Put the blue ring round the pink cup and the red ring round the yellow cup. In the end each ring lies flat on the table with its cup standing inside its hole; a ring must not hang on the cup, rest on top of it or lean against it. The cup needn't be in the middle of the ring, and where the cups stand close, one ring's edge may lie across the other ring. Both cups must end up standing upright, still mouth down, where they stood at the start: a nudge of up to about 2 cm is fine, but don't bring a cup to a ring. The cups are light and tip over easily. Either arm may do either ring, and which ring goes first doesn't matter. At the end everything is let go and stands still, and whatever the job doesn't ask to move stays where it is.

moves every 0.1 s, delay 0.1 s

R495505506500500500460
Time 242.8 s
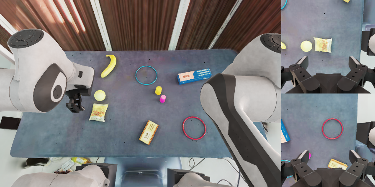C567 R568644298501600498496498400085e560559181 L442645306502600499495499400085e434560188

R489510511500500500460
R477521524500499500460
R466532535499499500460
R453545546498499501471
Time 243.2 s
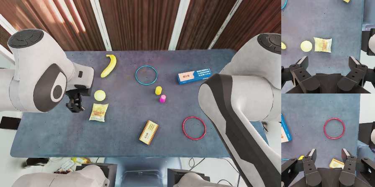C567 R566645301501600500497501400049e560558184 L442645306502600499495499400085e434560188

R446553554497499501480
R442557559497499502491
R441557562497499502500
R441556564497499502500
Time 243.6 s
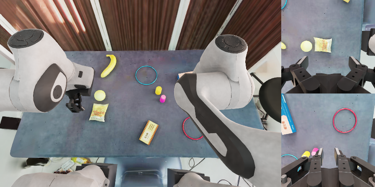C567 R553657314503600502499502400025e560553201 L442645306502600499495499400085e434560188

R442555564497499503500
R442555563497499503500
R443555563497499502500
R444556563
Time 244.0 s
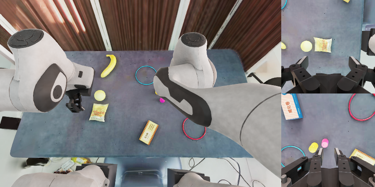C567 R537671330501600501502501400025e557552227 L442645306502600499495499400085e434560188

R445557563499499500500
R447560562
R449563560499499499500
R457563552
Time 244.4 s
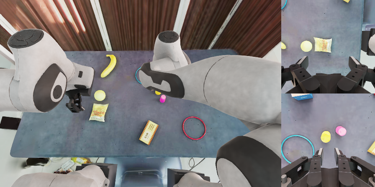C567 R521685346499600500503500400025e554560251 L442645306502600499495499400085e434560188

R463563546500499499500
R474557535
R483551527
R492538518
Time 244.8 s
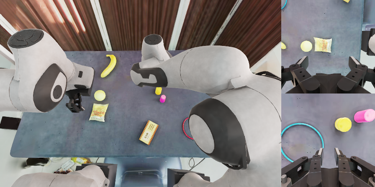C567 R510702357499600499505499400025e549571268 L442645306502600499495499400085e434560188

R497527513
R499515509
R500508507
R500505506
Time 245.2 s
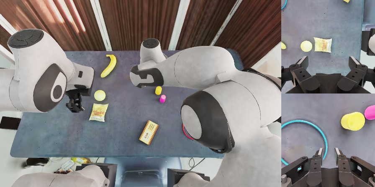C567 R509709359499600499505499400025e548576273 L442645306502600499495499400085e434560188

R500505505
R500506504
R500506503
R499506503
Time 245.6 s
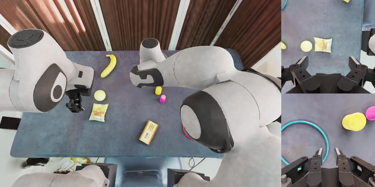C567 R509709360500600500504500400025e548576273 L442645306502600499495499400085e434560188

R499504503
R500503503
R500502502
R501501502
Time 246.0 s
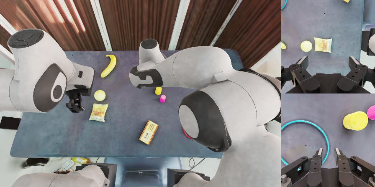C567 R509710360500600500504500400025e547577274 L442645306502600499495499400085e434560188

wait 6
R500504501
R500507501
R500508501
R500509501
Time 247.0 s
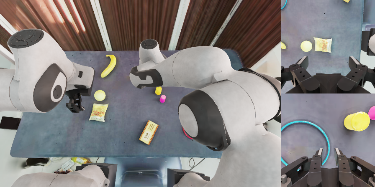C567 R509711360500600500504500400025e547577274 L442645306502600499495499400085e434560188

R500510501
R500508501
R499508500
R499508500
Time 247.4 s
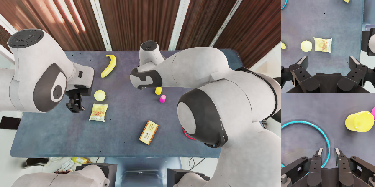C567 R509714361500600500504500400025e547579276 L442645306502600499495499400085e434560188

R499507500
R499507500
R500507501
R500507501
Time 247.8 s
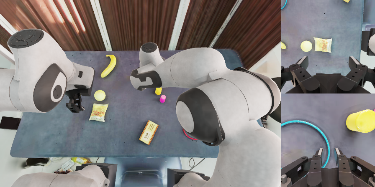C567 R509716360500600500504500400025e547580277 L442645306502600499495499400085e434560188

R500507501
R499507501
R499507501
R499507500
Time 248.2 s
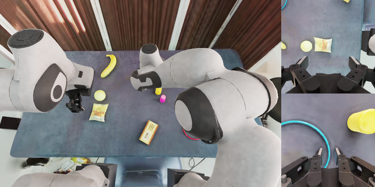C567 R509718361500600500504500400025e546582278 L442645306502600499495499400085e434560188

R500500500
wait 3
R500502500500500500492
R500503500500500500492
R500503500500500500475
R500503500500500500482
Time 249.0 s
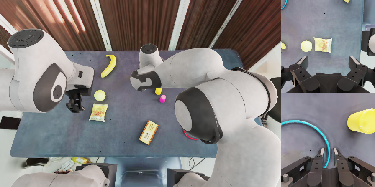C567 R509718360500600500504500400017e546582278 L442645306502600499495499400085e434560188

R501503500500500500483
R501504501
R501504501500500500495
R501504501500500500495
R501504501
R501503501
R501503501
R501503501
R501493501
R501482501
R501462500
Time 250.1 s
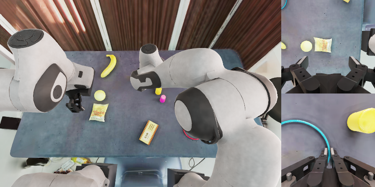C567 R509718361500600500505500400005e546581277 L442645306502600499495499400085e434560188

R502444497
R510429479
R518420462
R529434436
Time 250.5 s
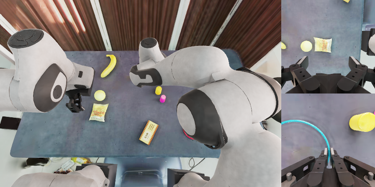C567 R510708363502600502504502400005e547577273 L442645306502600499495499400085e434560188

R538453415497500502495
R544473401496500503495
R547486397497500503495
R546491399498499503495
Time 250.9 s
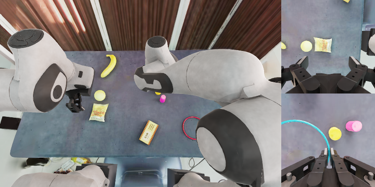C567 R517696351503600502504501400005e551565260 L442645306502600499495499400085e434560188

R545491401499499503495
R541492409500499503495
R538494417
R531500432
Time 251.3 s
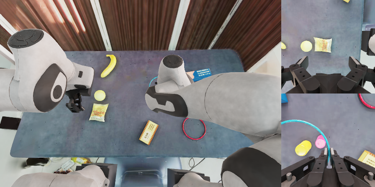C567 R530696327502600499504499400005e555556244 L442645306502600499495499400085e434560188

R526506444
R518508460
R512509472
R508505482
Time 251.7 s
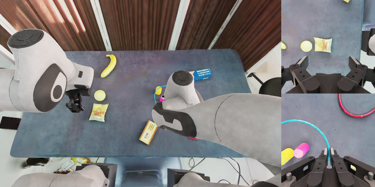C567 R537699312502600500504500400005e556553234 L442645306502600499495499400085e434560188

R507501487
R506499489
R506499490
R506499489
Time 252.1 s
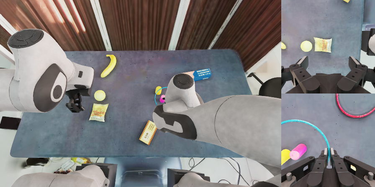C567 R537700311502600501504501400005e556553234 L442645306502600499495499400085e434560188

R506499489
R506499489
R506499489
R506499489
R505498490
R503497492
R501495495
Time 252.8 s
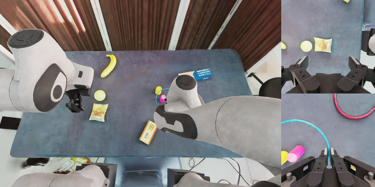C567 R539701309500600500504500400005e557553234 L442645306502600499495499400085e434560188

R498495497
R498495497
R498495497
R498496497
R498496498
R498496498
R498496498
R498496498
R498496498
R499496498
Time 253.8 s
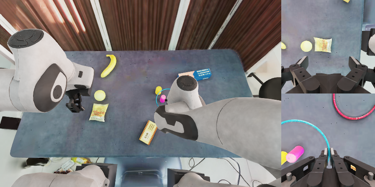C567 R539700309500600500504500400005e557553233 L442645306502600499495499400085e434560188

R500497498
R500498498
R500499498
hold
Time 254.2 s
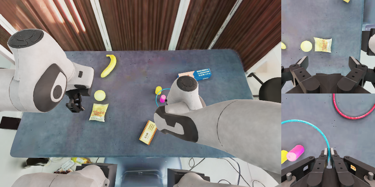C567 R539700308500600501504501400005e557553232 L442645306502600499495499400085e434560188

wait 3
R500507500
R499515501
R499524502
R498532503
R498540503
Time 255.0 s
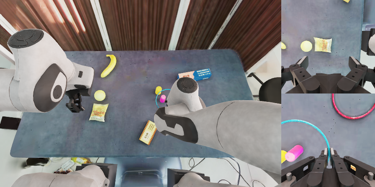C567 R539700308500600501504501400005e557553232 L442645306502600499495499400085e434560188

R498544504
R499544504
R499542505
R500535507
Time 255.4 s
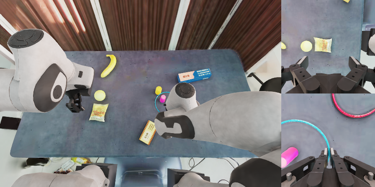C567 R538709306499600501505501400005e556555241 L442645306502600499495499400085e434560188

R500529508
R499521509
R498516509
R497513509499501499514
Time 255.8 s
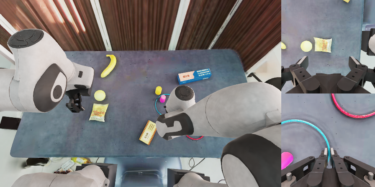C567 R539714306499600501505501400005e556558247 L442645306502600499495499400085e434560188

R497511508499501499511
R497511508499501499511
R497512507
R498512506
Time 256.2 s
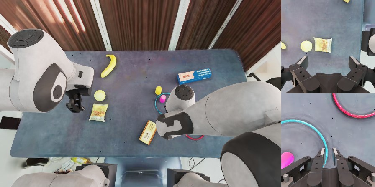C567 R539714307499600501504501400016e556558248 L442645306502600499495499400085e434560188

R498512506
R498512506
R498512506
R498512506
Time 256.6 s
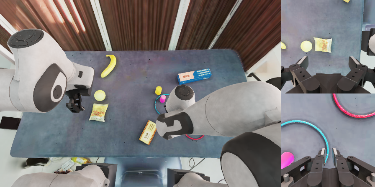C567 R539714307499600501504501400016e556558248 L442645306502600499495499400085e434560188

R498512505
R498511503
R498499502
R499486501
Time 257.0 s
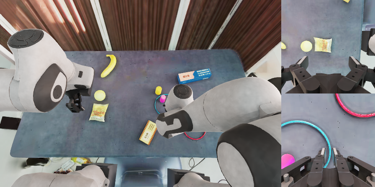C567 R539717308500600500503500400016e556559251 L442645306502600499495499400085e434560188

R508465500
R516448497
R538440493500499500509
R557438490501499500509
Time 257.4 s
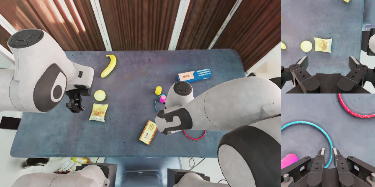C567 R539715310500600499503499400016e556559250 L442645306502600499495499400085e434560188

R573453485501499500509
R582471479
R574495476
R563512477
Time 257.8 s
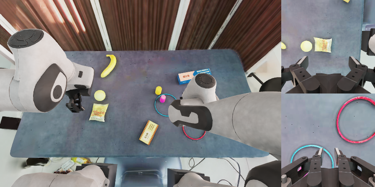C567 R557702312501600500504500400025e560554236 L442645306502600499495499400085e434560188

R541523481
R524530487
R510529491
R503525493
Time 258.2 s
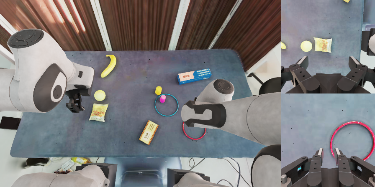C567 R574708308501600500502500400025e565555239 L442645306502600499495499400085e434560188

R502514495
R502504497
R502497499
R503494499
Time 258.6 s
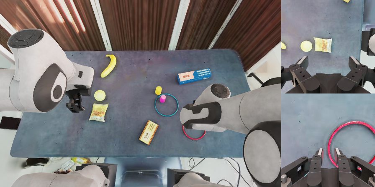C567 R574714306501600499502499400025e566557247 L442645306502600499495499400085e434560188

R502494499
R502494498
R502495497
R502495497
R502495497
R502495497
R502495497
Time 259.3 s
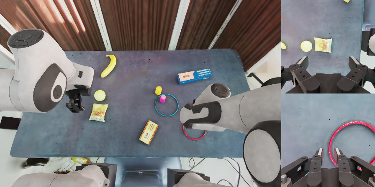C567 R574714307501600499502499400025e566557247 L442645306502600499495499400085e434560188

R502495497
R501495497
R500495497
R497495497
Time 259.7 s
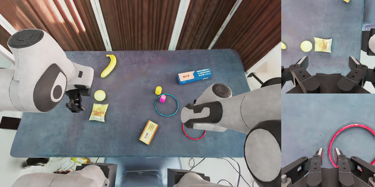C567 R575714307501600499504499400025e566557247 L442645306502600499495499400085e434560188

R497495497
R496495497
R497495497
R497495497
R497495497
R497495497
R497496497
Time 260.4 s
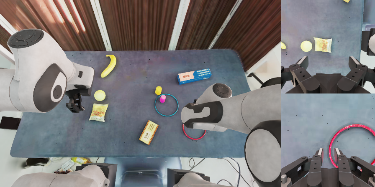C567 R575714307500600499505499400025e566557246 L442645306502600499495499400085e434560188

R497496497
R498497497
R499498497
R499499498
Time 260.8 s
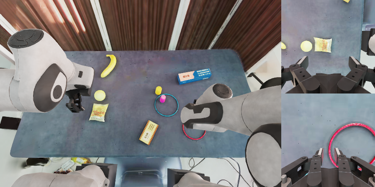C567 R575713307500600500504500400025e566557245 L442645306502600499495499400085e434560188

R499499498
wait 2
R499502499
R499505500
R499506501
R500509502
R500512502
R499514502
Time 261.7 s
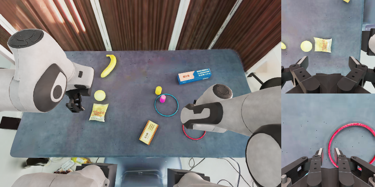C567 R575713306500600500504500400025e566557245 L442645306502600499495499400085e434560188

R499516501
R499518501
R500520501
R500520502
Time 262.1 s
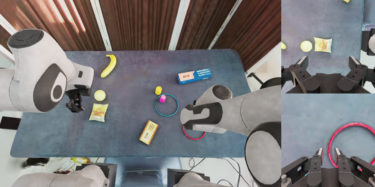C567 R575714306500600501504501400025e566557246 L442645306502600499495499400085e434560188

R500520502
R500519503
R500519503
R500519504
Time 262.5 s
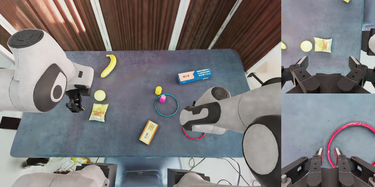C567 R574716306500600501504501400025e566558249 L442645306502600499495499400085e434560188

R500519504
R501519505
R501519505
R501520506
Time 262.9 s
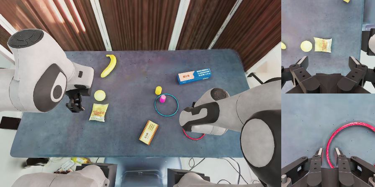C567 R574718305500600501504501400025e567559251 L442645306502600499495499400085e434560188

R500500500500500500500
hold
R500499500
hold
R500499500500500500475
R500499499500500500475
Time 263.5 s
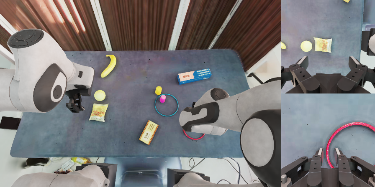C567 R574718305500600501504501400025e567559251 L442645306502600499495499400085e434560188

R500499499500500500475
R500500500500500500490
R500501500500500500494
R500501500500500500494
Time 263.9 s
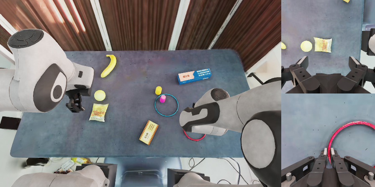C567 R574718305500600501504501400006e567559250 L442645306502600499495499400085e434560188

R500501500500500500494
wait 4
R499491501
R499482501
R494463507
R490445510
R478436525
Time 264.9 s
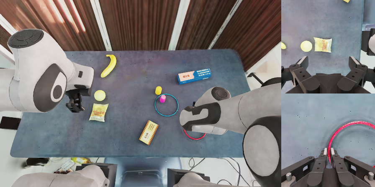C567 R574716306500600502504502400006e566558248 L442645306502600499495499400085e434560188

R468432540
R456445555
R446462564
R441483569497502501494
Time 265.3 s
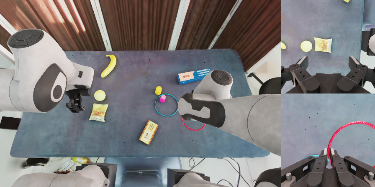C567 R566696317501600503506503400006e562553233 L442645306502600499495499400085e434560188

R441498572496502501494
R442510575495502501494
R444516578494503500494
R446520580494503499494
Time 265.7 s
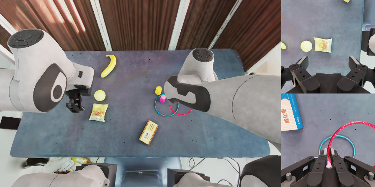C567 R549689335499600505506505400006e559555240 L442645306502600499495499400085e434560188

R448520581495502498494
R453521576496501497494
R458522570496501496494
R468525558497502496494
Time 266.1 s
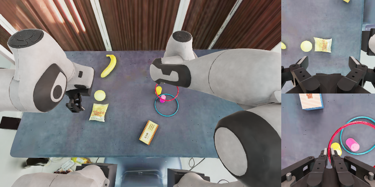C567 R534690353496600503506503400006e557562256 L442645306502600499495499400085e434560188

R476527548497502495494
R487526534498502495494
R495525523498502494494
R501519515498501494494
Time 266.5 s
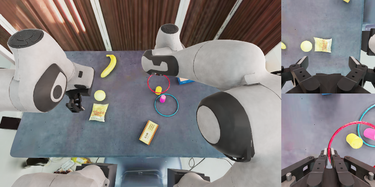C567 R523696367495600501505502400006e554571269 L442645306502600499495499400085e434560188

R504513510498501494494
R505509507498501494494
R505507506499501494494
R505507506499501494494
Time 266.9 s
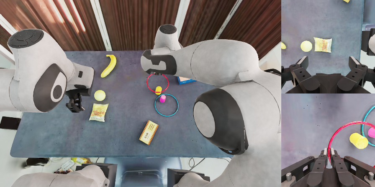C567 R523698369495600501505501400006e554573271 L442645306502600499495499400085e434560188

R505507505499501494494
R505507505499501494494
R505507505499501494494
R505507505499501494494
R505507505499501494494
R504507505499501495494
R503507505499501497494
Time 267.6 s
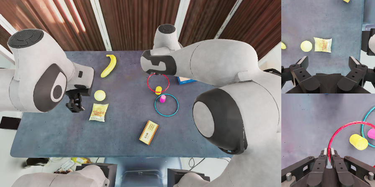C567 R523698369498600501505501400006e554574272 L442645306502600499495499400085e434560188

R502505504
R502503503
R502502502
R502501501
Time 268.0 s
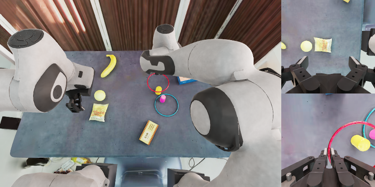C567 R524699370499600500505500400006e553575273 L442645306502600499495499400085e434560188

R502501501
R502501501
hold
hold
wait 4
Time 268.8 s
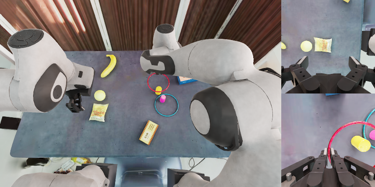C567 R524700370499600500504500400006e553575273 L442645306502600499495499400085e434560188

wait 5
R500507500
R500514500
R500523501
R499529502
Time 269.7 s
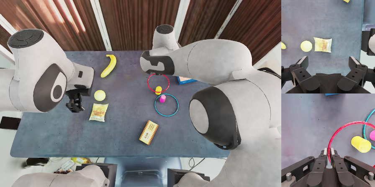C567 R524701370500600499504499400006e553576274 L442645306502600499495499400085e434560188

R499532504
R498533505
R498530505
R498526506
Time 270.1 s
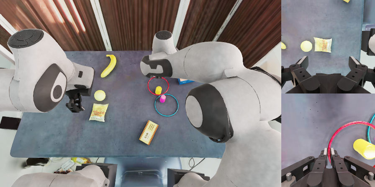C567 R525710369500600498504498400006e552580277 L442645306502600499495499400085e434560188

R498519506
R498513506
R498507505
R498503505
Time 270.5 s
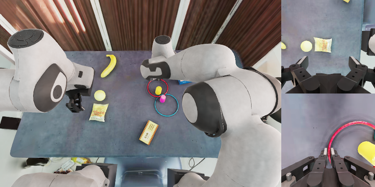C567 R524716369500600498504498400006e552583280 L442645306502600499495499400085e434560188

R498500505503500500514
R499500505503500500510
R499500504502500501510
R499500503
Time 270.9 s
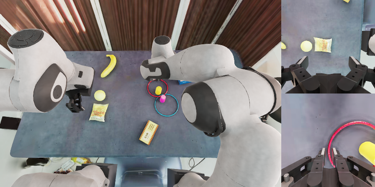C567 R524717370501600498505498400015e551584280 L442645306502600499495499400085e434560188

R499500503
R499501503
R499501503
R499501503
R499501503
R499501503
R499501503
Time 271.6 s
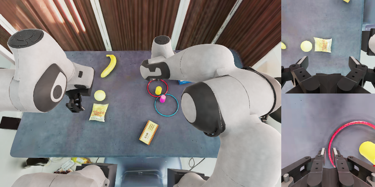C567 R524717370501600498505498400016e551584280 L442645306502600499495499400085e434560188

R499501502
R500489501
R500478500
R500454498
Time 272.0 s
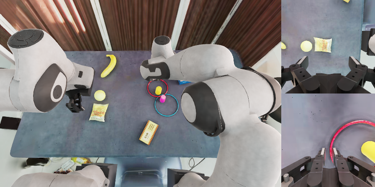C567 R524716371500600500505500400016e551583280 L442645306502600499495499400085e434560188

R501431495
R503414486499500500540
R503405477498500500540
R503416466497500501540
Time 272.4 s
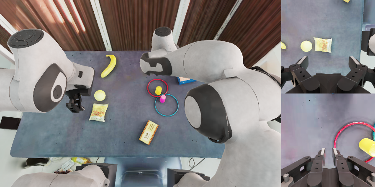C567 R524705374501600502504502400016e552579277 L442645306502600499495499400085e434560188

R504433455497500502540
R505459453497500503540
R506479454496500503531
R504492462496500503519
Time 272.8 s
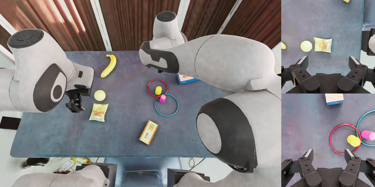C567 R526682369503600503504503400072e553568264 L442645306502600499495499400085e434560188

R502497471496499503506
R499497478497499503500
R498495483498499503500
R497494484498499503500
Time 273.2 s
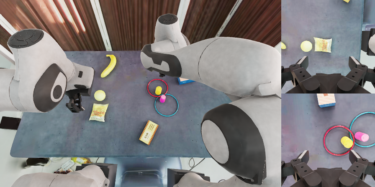C567 R527682364503600501503501400085e554565261 L442645306502600499495499400085e434560188

R497494485498499503500
R498494485498499503500
R498494485498499503500
R498494485498499503500
R498494485498499503500
R498494485498499503500
R499493486498499503500
R500494489
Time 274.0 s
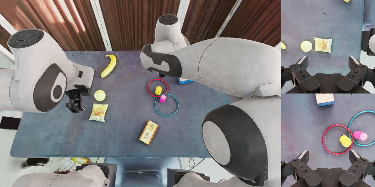C567 R526682363501600500504500400085e554565261 L442645306502600499495499400085e434560188

R501495493
R500497495
R500499497
R499500497
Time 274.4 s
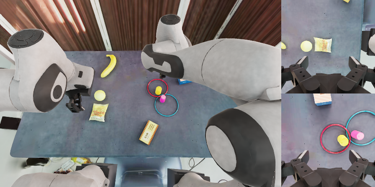C567 R526681361500600500504500400085e555564259 L442645306502600499495499400085e434560188

R500500498
hold
hold
hold
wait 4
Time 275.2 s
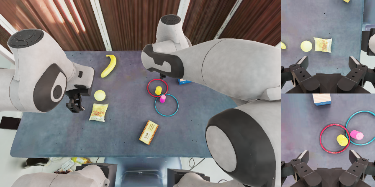C567 R526681361500600500504500400085e555564259 L442645306502600499495499400085e434560188

hold
hold
hold
hold
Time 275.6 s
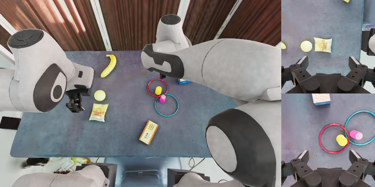C567 R526681360500600499504499400085e555563259 L442645306502600499495499400085e434560188

hold
hold
hold
hold
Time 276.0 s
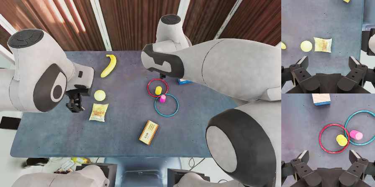C567 R526681360500600499504499400085e555563259 L442645306502600499495499400085e434560188

done
